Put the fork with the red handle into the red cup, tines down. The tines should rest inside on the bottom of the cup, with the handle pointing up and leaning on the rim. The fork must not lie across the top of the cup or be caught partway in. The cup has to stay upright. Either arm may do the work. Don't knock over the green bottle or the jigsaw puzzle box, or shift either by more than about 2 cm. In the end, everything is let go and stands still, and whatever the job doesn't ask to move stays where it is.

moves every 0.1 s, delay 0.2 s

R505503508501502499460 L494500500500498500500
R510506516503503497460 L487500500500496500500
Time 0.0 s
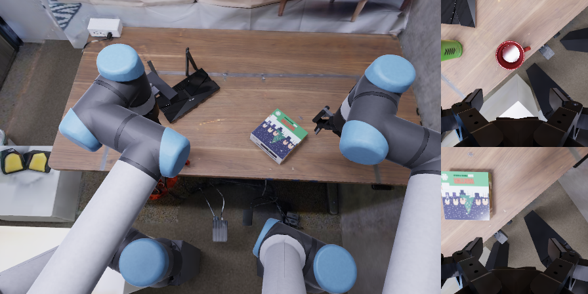C567 R576674326500600498571499430085 L452673332499600499572500430085

R524515537507508493460 L475500498500491500500
R537525556510512490490 L465500497500488500500
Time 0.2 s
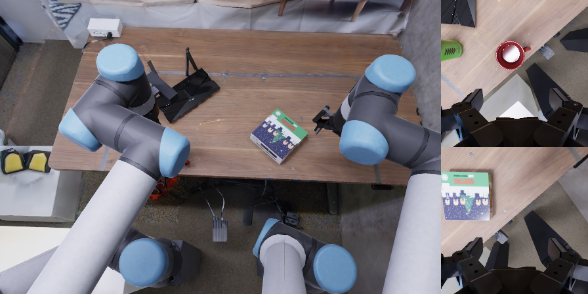C567 R576674326500600498571499430085 L452673332499600499572501431085

R547535570513515486468 L451500495500483500500
R552543579515516484484 L441500493500479500500
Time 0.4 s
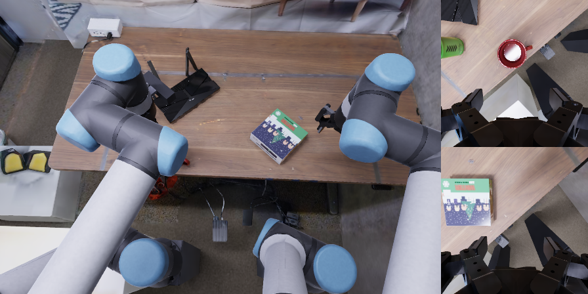C567 R577674328502600500570499429074 L451673333499600499573501432085

R554549582515516482500 L433500488500477500500
R554554583515516480500 L429500484500475500500
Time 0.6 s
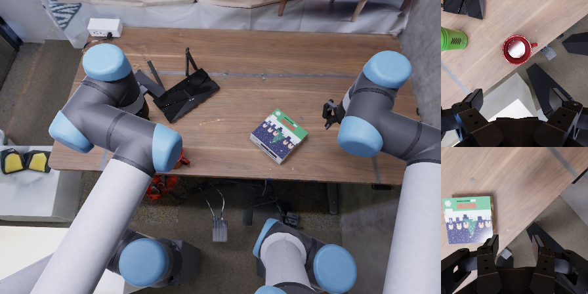C567 R584678338508599506565499424045 L444673332499600499578501437085

R554558582515516479500 L428500479500474500500
R553562580515516479500 L428500476500474500500
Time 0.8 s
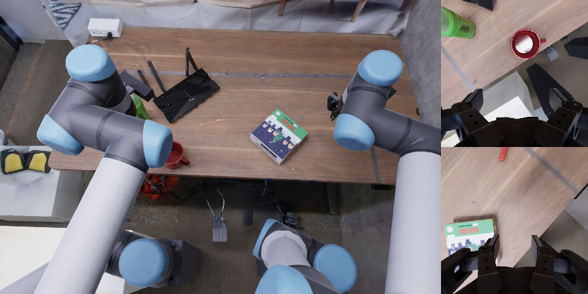C567 R589682345514598510561499421043 L439673332499600499582501443085

R551566578514516478500 L429500472500474500500
R550569575513515478500 L430501469500474500500
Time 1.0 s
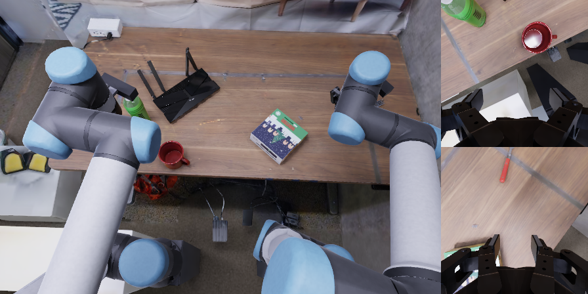C567 R598690358526595515554499416042 L428673330499600499589501454085

R548574571512514479500 L437501468500476499500
R546578567511513479500 L444501468500478499500
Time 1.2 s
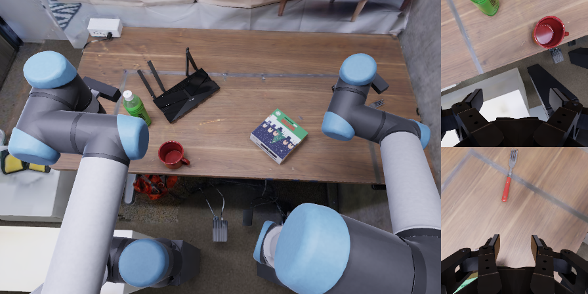C567 R605697367536591519548499412042 L419673327499600499593501464085

R540577557509511482500 L453501470500481499500
R534576547507509485500 L461501473499484500500
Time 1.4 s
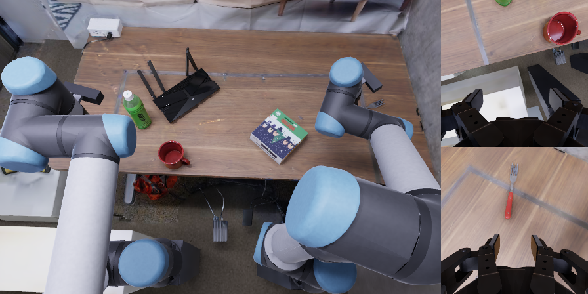C567 R611706376545587521543499410042 L411673324499600499597501474085

R524563533505506489500 L469501478499487500500
R516551521503504493500 L476501482499490500500
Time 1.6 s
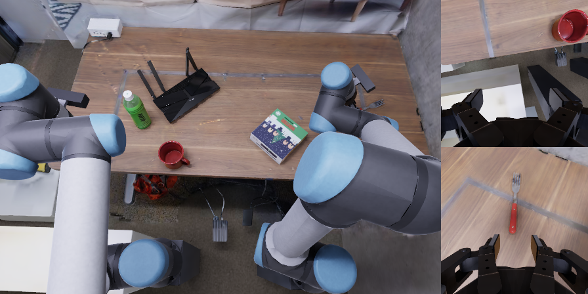C567 R617715384553582522538500408042 L405673320500600499598500482085

R509535512502503496500 L484501487500493500500
R505522506 L490501492500495500500
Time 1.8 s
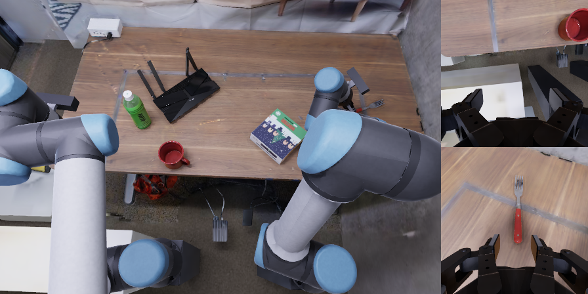C567 R621723388558578522535500406042 L401673318500600499599500488085

R502512502 L494501495
R501507501 L497501497
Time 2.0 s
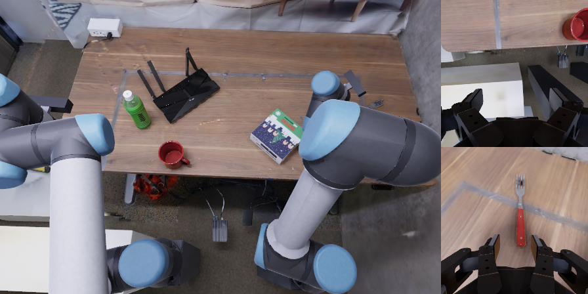C567 R622727390560577522534500406042 L399673316500600499600500491085

R500504500 L498501498
R500502499 L499501498
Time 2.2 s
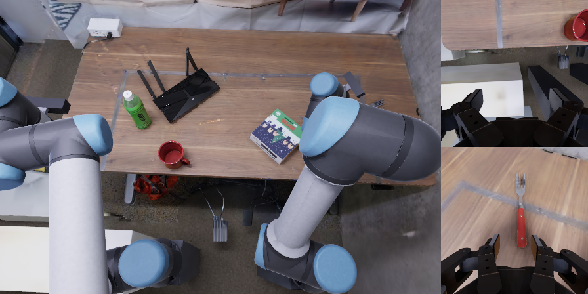C567 R622729390561577522534500406042 L398673316500600499600500492085

hold
hold
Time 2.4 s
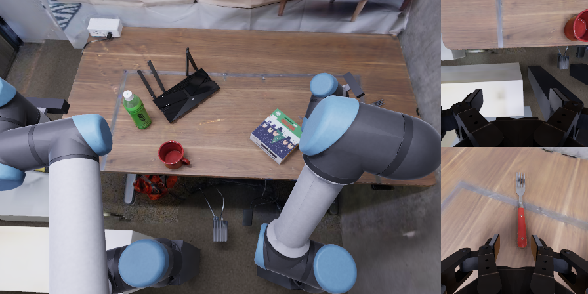C567 R623730390561576522533500406042 L398673316500600499600500493085

hold
hold
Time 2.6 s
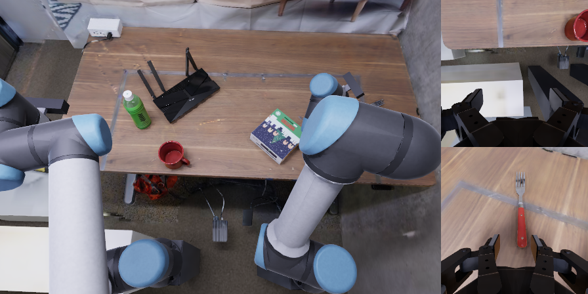C567 R623730390561576522533500406042 L398673315500600499600500493085

R504503500
R508506500
R518514501
R526522501
R529527501
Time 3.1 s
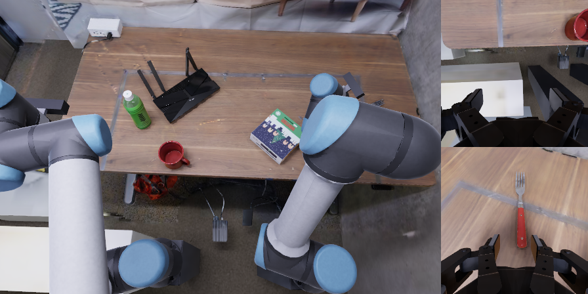C567 R623730390561576522533500406042 L398673315500600499600500493085

R530530502
R525529502
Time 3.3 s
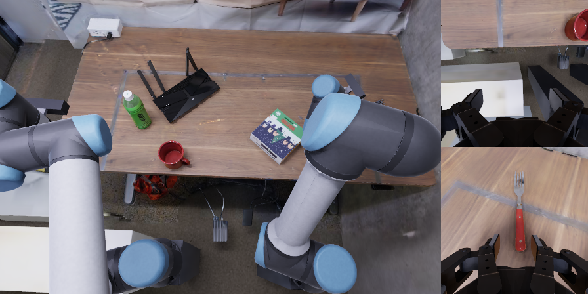C567 R625732390561576522533500406042 L398673315500600499600500493085

R521527502
R515522502
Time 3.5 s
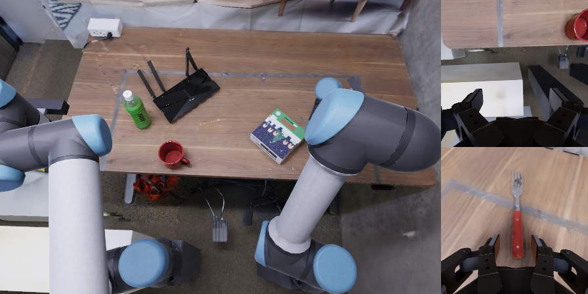C567 R628735390561576521533500406042 L398673315500600499600500493085

R510517502
R507511502
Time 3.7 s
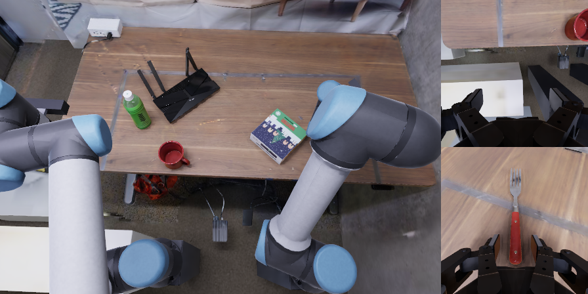C567 R632739390561576521533500406042 L398673315500600499600500493085

R504507502
R503504502
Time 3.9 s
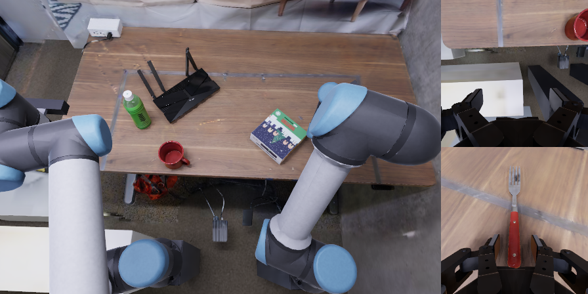C567 R633742390561576521533500406042 L398673315500600499600500493085

R502502501
R502501501
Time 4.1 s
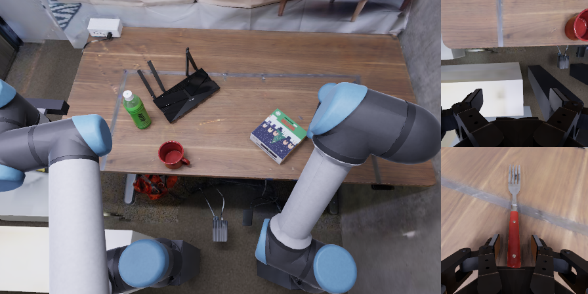C567 R633743390561576521533500406042 L398673315500600499600500493085

R502500501
R502500501
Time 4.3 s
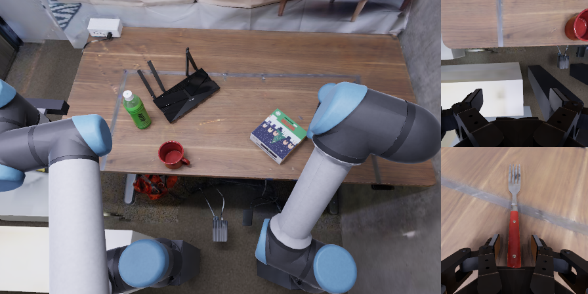C567 R633743391561576521533500406042 L398673315500600499600500493085

hold
hold
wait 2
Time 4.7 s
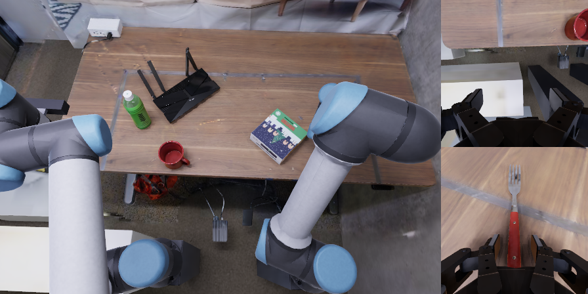C567 R634743391561576522533500406042 L398673315500600499600500493085

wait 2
R499500500499500500460
R499500500499500500460
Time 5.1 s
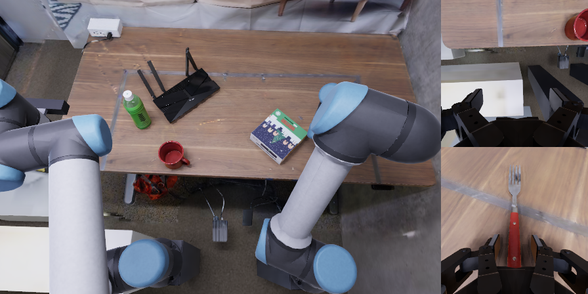C567 R634743391561576522533500406042 L398673315500600499600500493085

R499500500499500500460
hold
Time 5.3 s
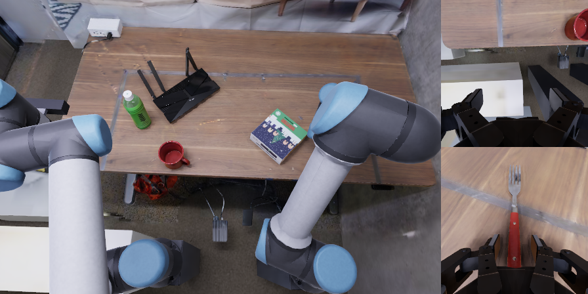C567 R634743391561577522533500406042 L398673315500600499600500493085

R499500500500500500469
R500499500500500500484
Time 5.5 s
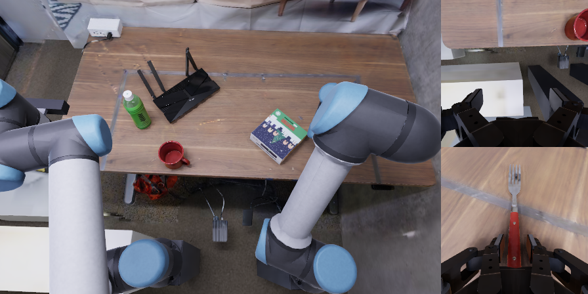C567 R634743391561577521533500406024 L398673315500600499600500493085

R500499500501500500485
R500499500501500500485
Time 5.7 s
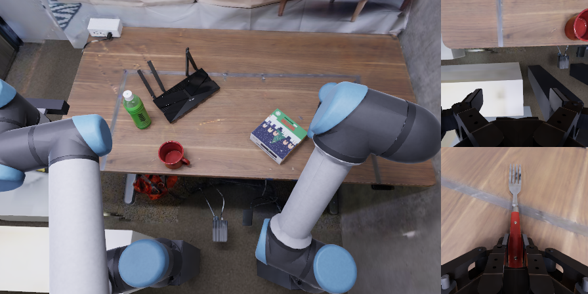C567 R634743391561577521533499406016 L398673315500600499600500493085

hold
hold
hold
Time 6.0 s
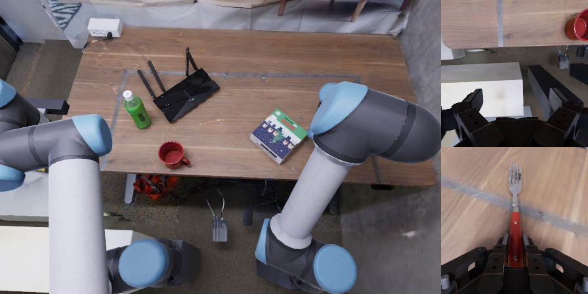C567 R634743391561577521533500406016 L398673315500600499600500493085

hold
R498490499
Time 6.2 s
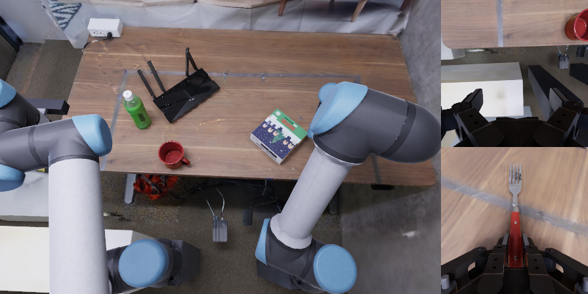C567 R634743391561577521533500406016 L398673315500600499600500493085

R495480498499500501490
R478459492498500504490
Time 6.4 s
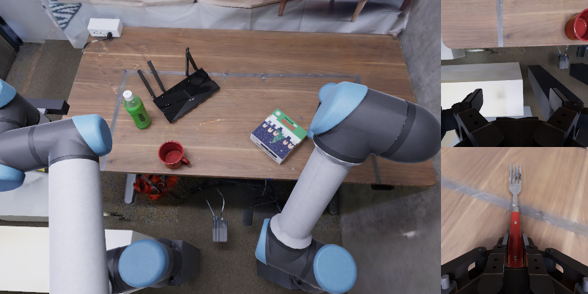C567 R634743391561577522533500406016 L398673315500600499600500493085

R461441487497500507490
R440432480495500511490
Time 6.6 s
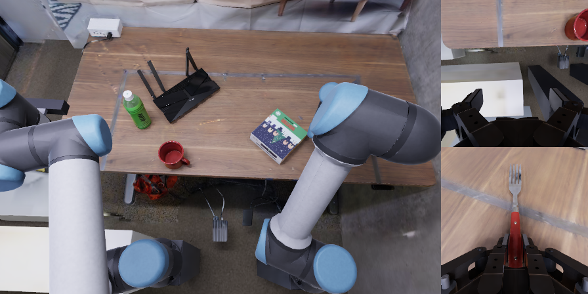C567 R633741391560577522533500406016 L398673315500600499600500493085

R424430475494500514490
R411434470493500516490
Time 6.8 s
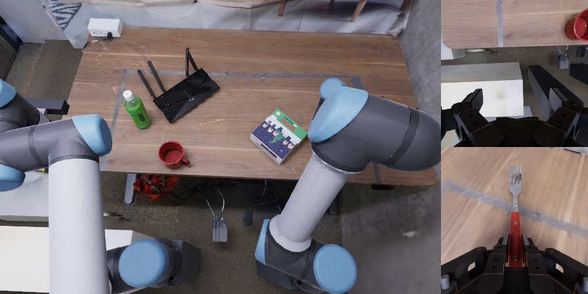C567 R631737390559578521533500406016 L398673315500600499600500493085

R403440467493500517490
R398446465493500517490
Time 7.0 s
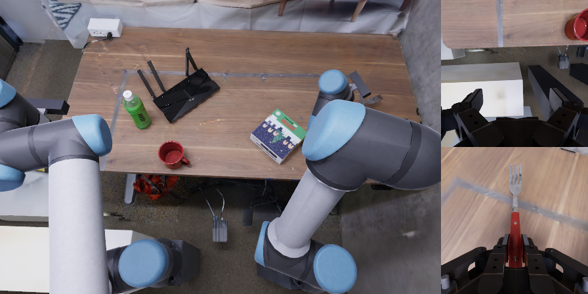C567 R621726388554582519533500406016 L398673315500600499600500493085

R395451463493500517490
R392455463493500517490
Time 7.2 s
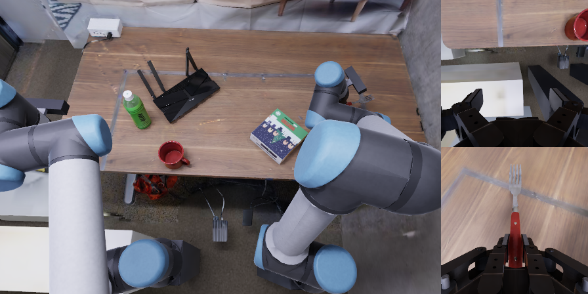C567 R610719384548586517533500406016 L398673315500600499600500493085

R391458463492500518490
R390461463492500518490
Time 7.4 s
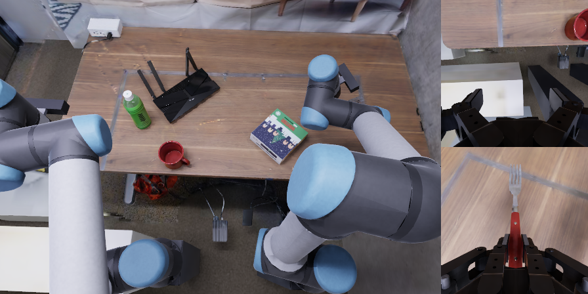C567 R600714382543589516533500406016 L398673315500600499600500493085

R389464463492500517490
R388466462493500517490
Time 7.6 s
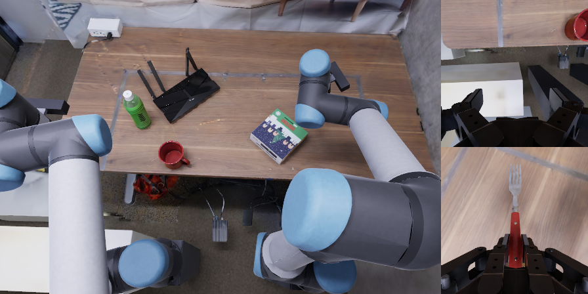C567 R584708377535593513533500406016 L398673315500600499600500493085

R387468462493500517490
R387471462493500516490
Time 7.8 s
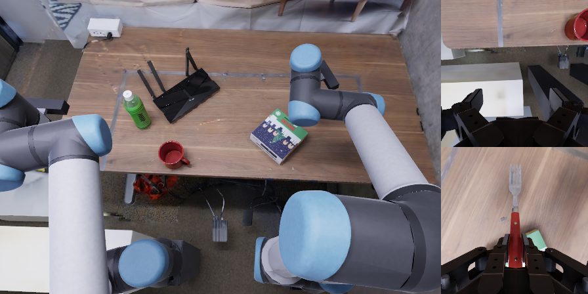C567 R571704373528596510533500406016 L398673315500600499600500493085

R386473462493500516490
R386475462493500516490
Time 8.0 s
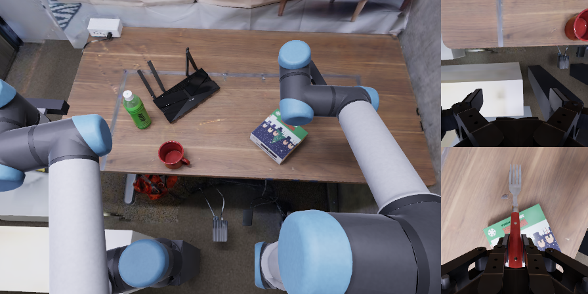C567 R557700369521598507533500406016 L398673315500600499600500493085

R386477462494500515490
R385479462494500515490
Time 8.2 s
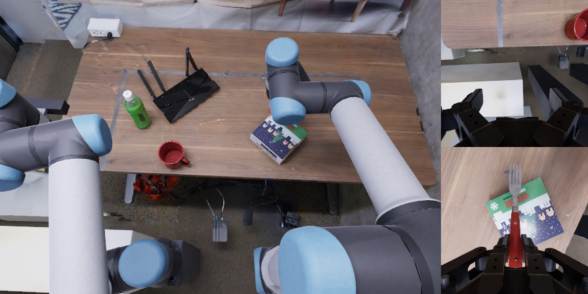C567 R543697365514599505533500406016 L398673315500600499600500493085

R385480462494500515490
R385483461494500514490
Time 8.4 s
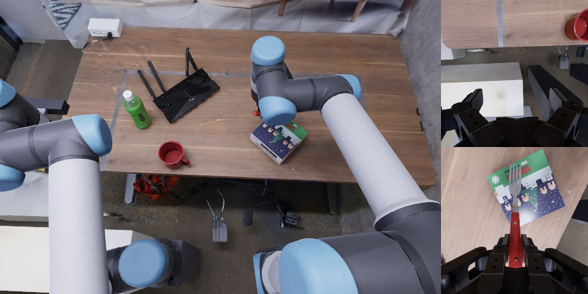C567 R530694361507600503533500406016 L398673315500600499600500493085

R384485461494500514490
R384488461494499513490
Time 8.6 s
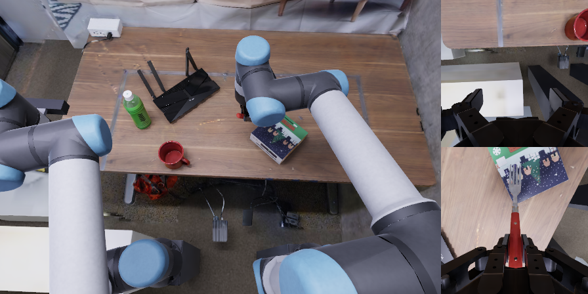C567 R516692357501600501533501406016 L398673315500600499600500493085

R384490461494499512490
R384493461494499512490
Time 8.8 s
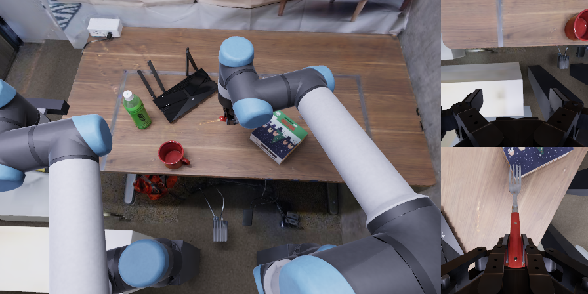C567 R502690353495600499533501406016 L398673315500600499600500493085

R384495461495500511490
R384497462495500511490
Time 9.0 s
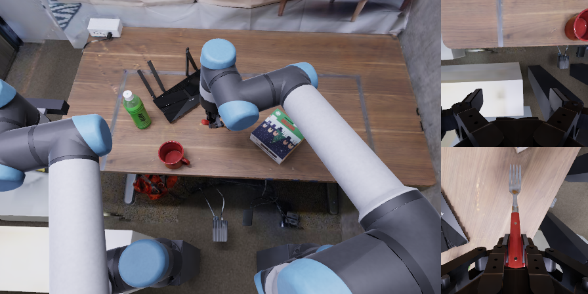C567 R488688349490599497533501406016 L398673315500600499600500493085

R384499462496500510490
R392501465496500509490
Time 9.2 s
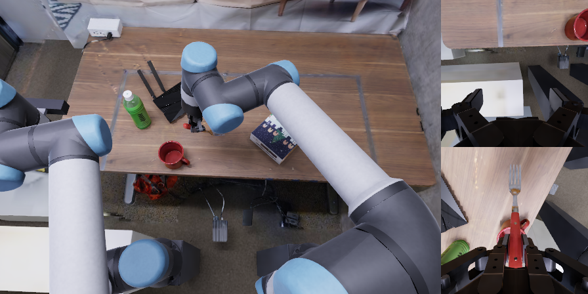C567 R474688345485599495533500406016 L398673315500600499600500493085

R401502467497500507490
R422503474497500505490
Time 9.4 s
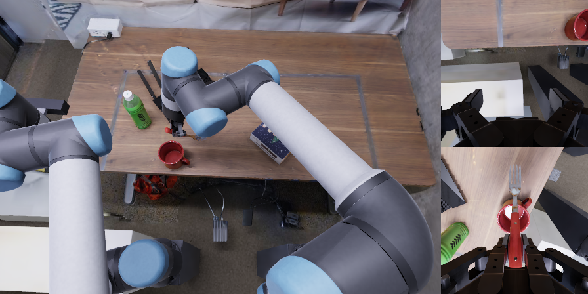C567 R460687341480598493533500406016 L398673315500600499600500493085

R440503480498499504490
R461503487
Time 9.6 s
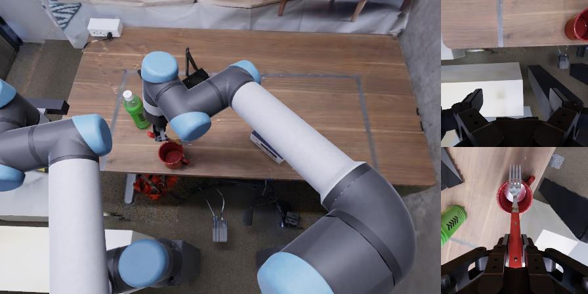C567 R448687338477597492533500406016 L398673315500600499600500493085

R476502492
R487502496
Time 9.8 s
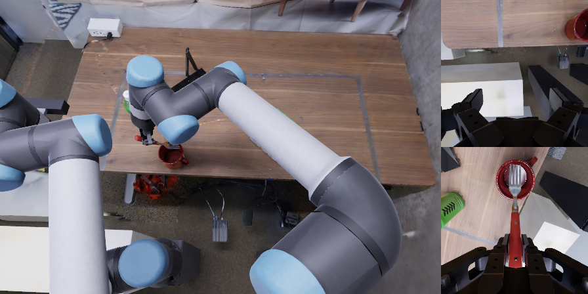C567 R440688335475597491533500406016 L398673315500600499600500493085

R493501498
R496501499
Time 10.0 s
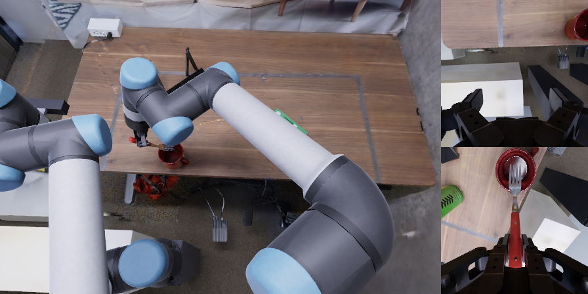C567 R437688334474596491533500406016 L398673315500600499600500493085

R497501500
R498501500
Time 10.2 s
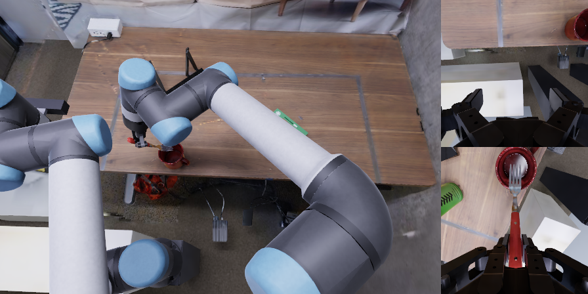C567 R436688334474596491533500406016 L398673315500600499600500493085

hold
hold
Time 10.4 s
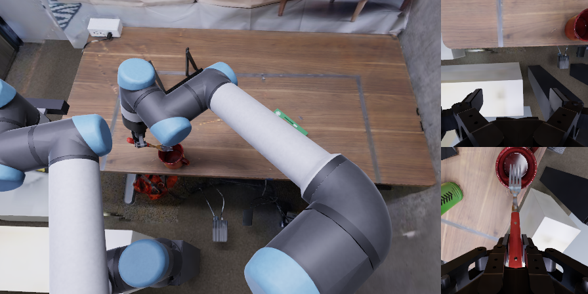C567 R436688334474596491534500406016 L398673315500600499600500493085

hold
hold
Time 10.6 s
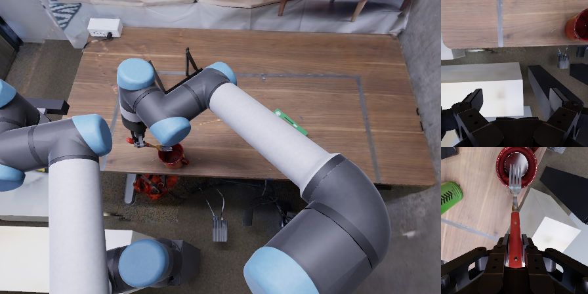C567 R435688334474596491534500406016 L398673315500600499600500493085

hold
R501505500
R501510499
R503523500
R506535500
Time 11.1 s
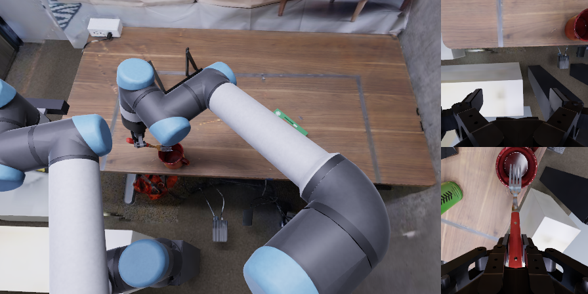C567 R435688334474596491534500406016 L398673315500600499600500493085

R508544501
R510550502
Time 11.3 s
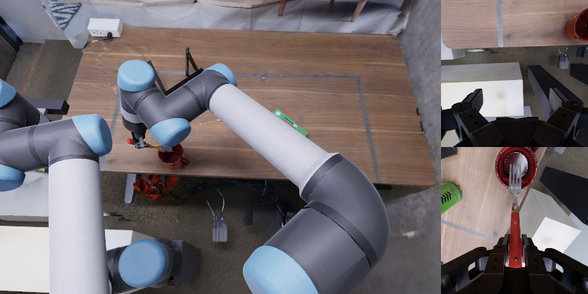C567 R436690334474596491534500406016 L398673315500600499600500493085

R511551503
R511550503
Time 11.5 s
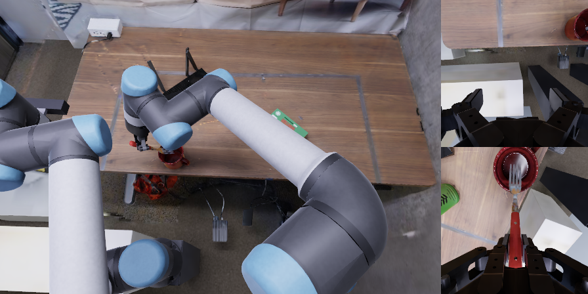C567 R436695334474596491534500406016 L398673315500600499600500493085

R510545503
R509539503
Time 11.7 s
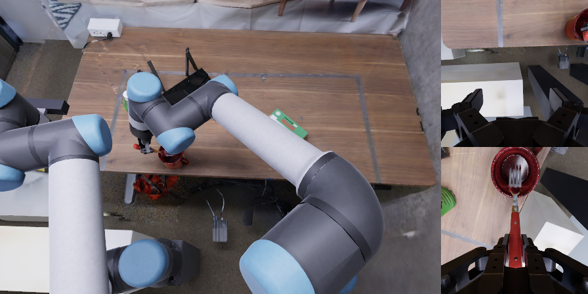C567 R437701334474596491534500406016 L398673315500600499600500493085

R507530503
R506523502
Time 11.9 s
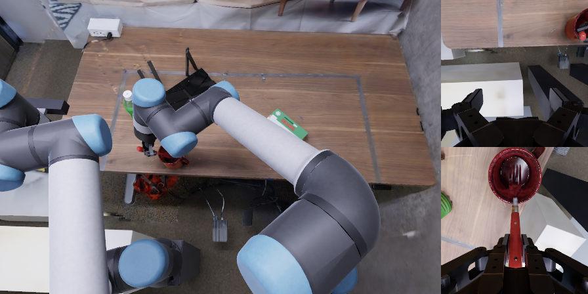C567 R438706334474596491534500406016 L398673315500600499600500493085

R504515502
R503509501
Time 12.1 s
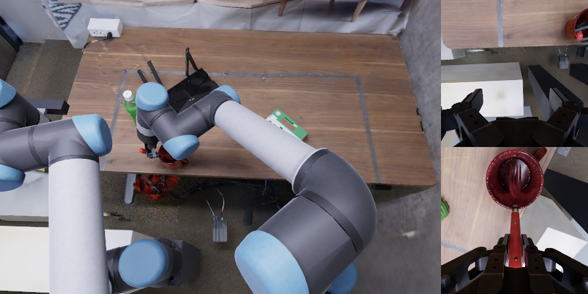C567 R439710334474596491534500406016 L398673315500600499600500493085

R503505501
R502503501
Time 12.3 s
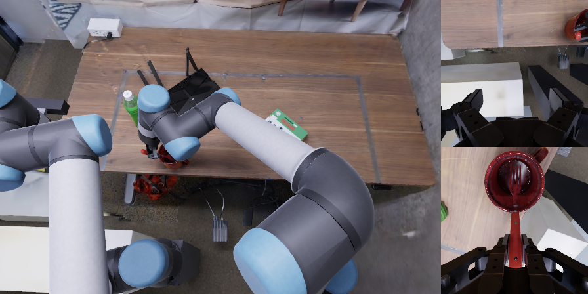C567 R440712335474596491534500406016 L398673315500600499600500493085

R502502501
R502502501
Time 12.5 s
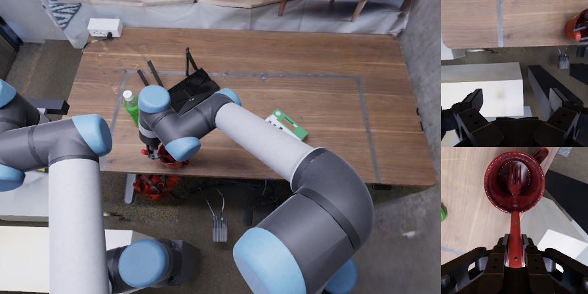C567 R440713335474596491534500406016 L398673315500600499600500493085

R502502501
hold
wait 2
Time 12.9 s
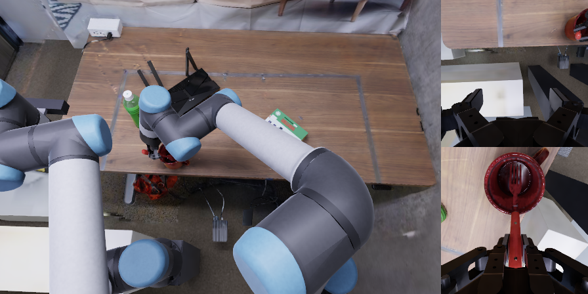C567 R440713335474596491534500406016 L398673315500600499600500493085

R500500500500500500540
R500500500500500500540
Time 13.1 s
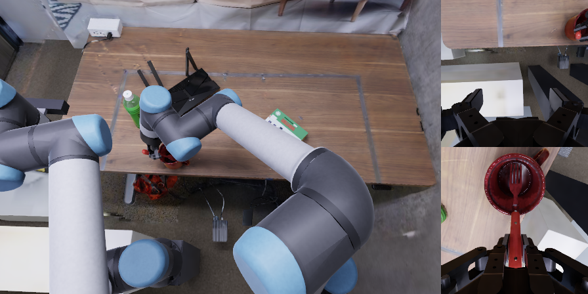C567 R440713335474596491534500406016 L398673315500600499600500493085

R500500499500500500540
R500500499500500500540
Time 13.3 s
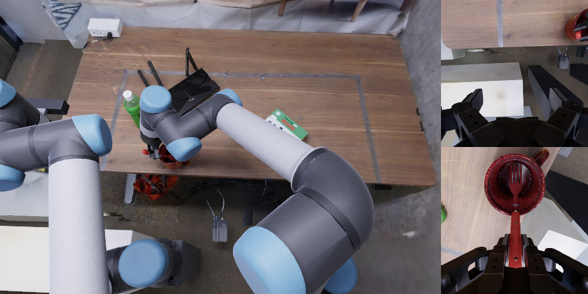C567 R440713335474596491534500406016 L398673315500600499600500493085

R499500499500500500533
R499499500500500500517
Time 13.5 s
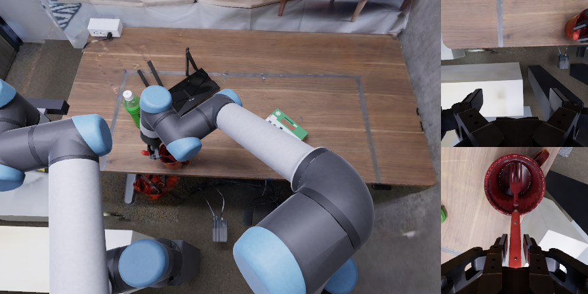C567 R440713335474596491534500406030 L398673315500600499600500493085

hold
hold
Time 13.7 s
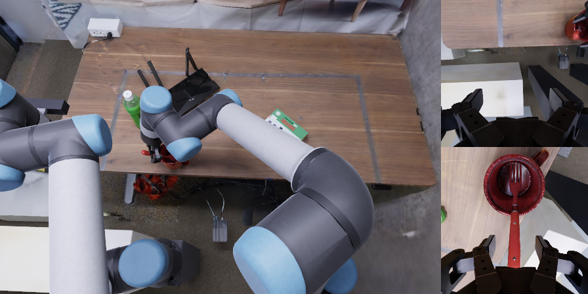C567 R440713335474596491534500406054 L398673315500600499600500493085

hold
hold
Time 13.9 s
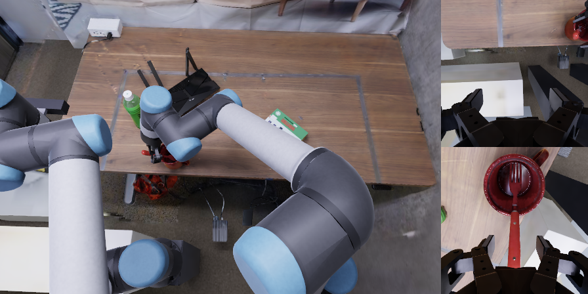C567 R440713335474596491534500406055 L398673315500600499600500493085

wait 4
R499493499
R498486499
R495467498
R493450497
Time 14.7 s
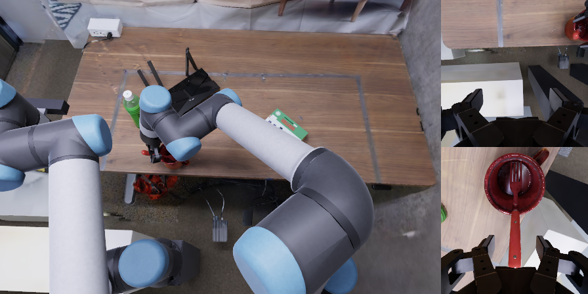C567 R440713335474596491534500406055 L398673315500600499600500493085

R492442497
R492439497
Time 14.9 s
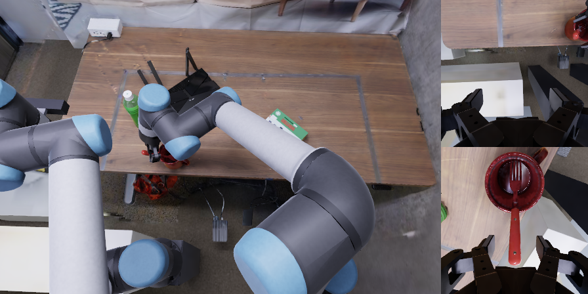C567 R440710335474596490534500406055 L398673315500600499600500493085

R494448497
R496458498
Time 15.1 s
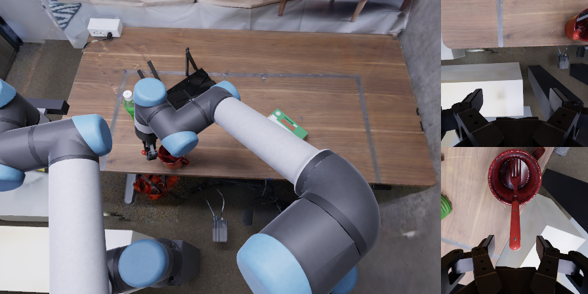C567 R438704334474596490534499406055 L398673315500600499600500493085

R498472498
R499482499
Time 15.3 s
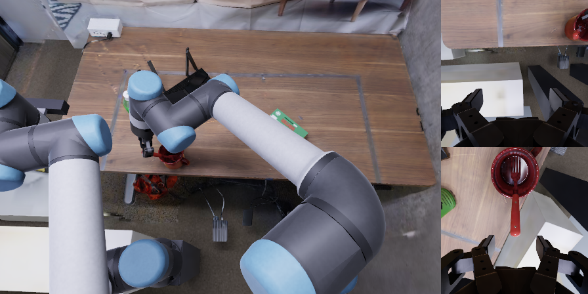C567 R438697334474596490534499406055 L398673315500600499600500493085

R500489500
R500493500
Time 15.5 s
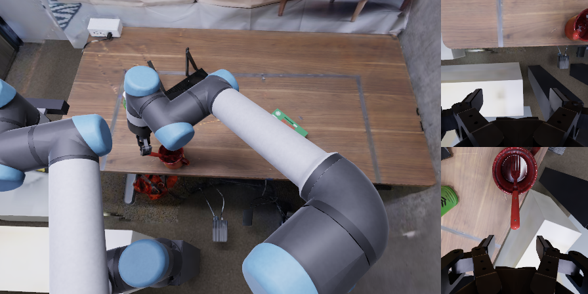C567 R437694334474596490534499406055 L398673315500600499600500493085

R500495500
R500496500
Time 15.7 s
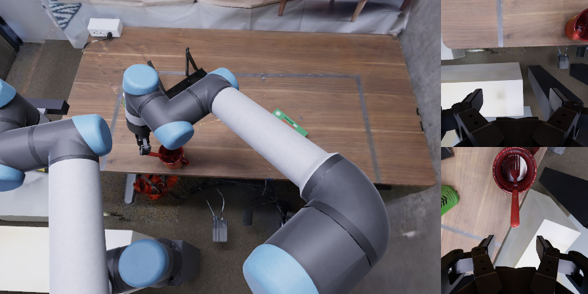C567 R437693334474596490534499406055 L398673315500600499600500493085

R501497500
R501498500
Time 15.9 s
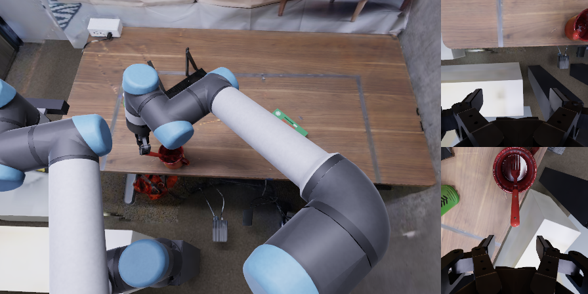C567 R437692334474596490534500406055 L398673315500600499600500493085

hold
hold
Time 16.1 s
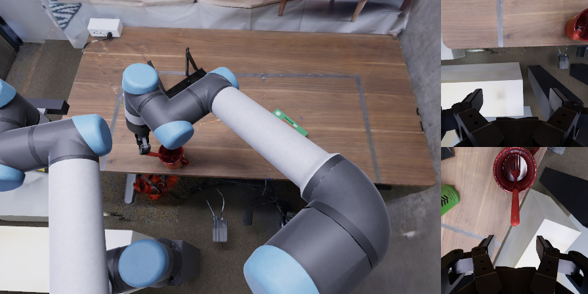C567 R437692334474596491534500406055 L398673315500600499600500493085

hold
hold
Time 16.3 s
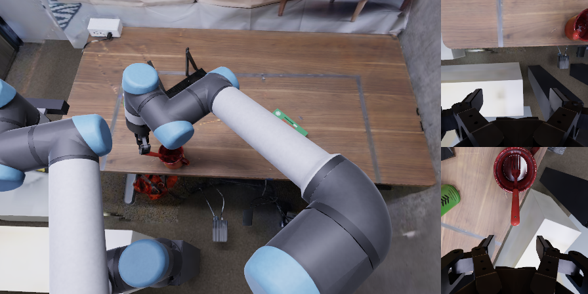C567 R437691334474596491534500406055 L398673315500600499600500493085

hold
hold
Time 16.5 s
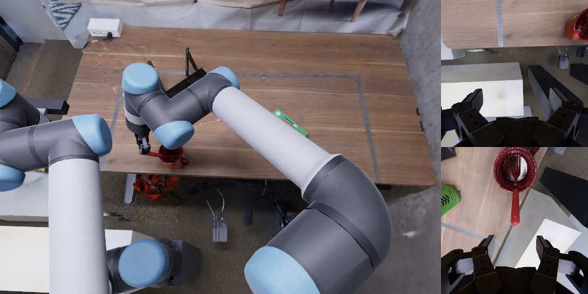C567 R437691334474596491534500406055 L398673315500600499600500493085

hold
hold
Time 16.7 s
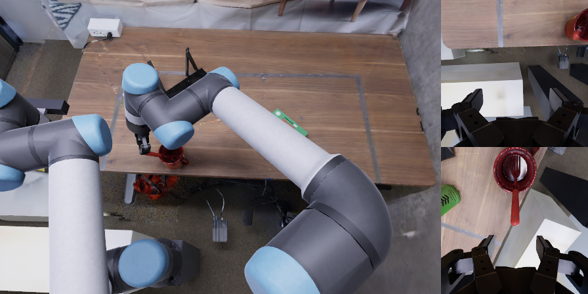C567 R437691334474596491534500406055 L398673315500600499600500493085

hold
hold
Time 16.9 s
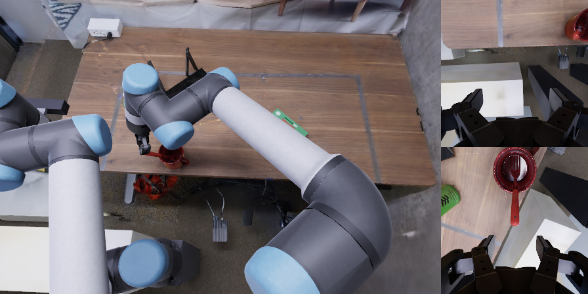C567 R437691334474596491534500406055 L398673315500600499600500493085

hold
hold
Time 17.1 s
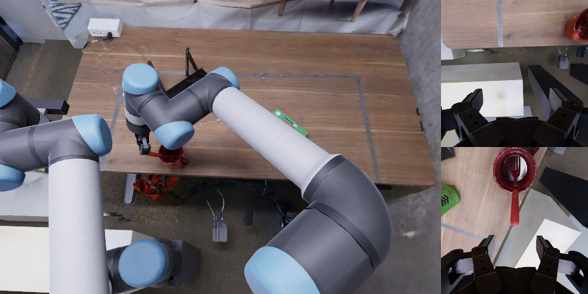C567 R437692334474596491534500406055 L398673315500600499600500493085

hold
hold
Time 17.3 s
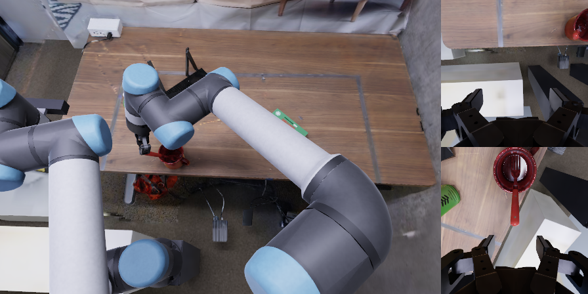C567 R437692334474596491534500406055 L398673315500600499600500493085

hold
hold
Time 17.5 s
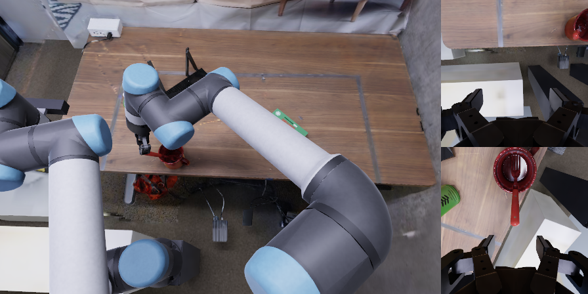C567 R437692334474596491534500406055 L398673315500600499600500493085

done
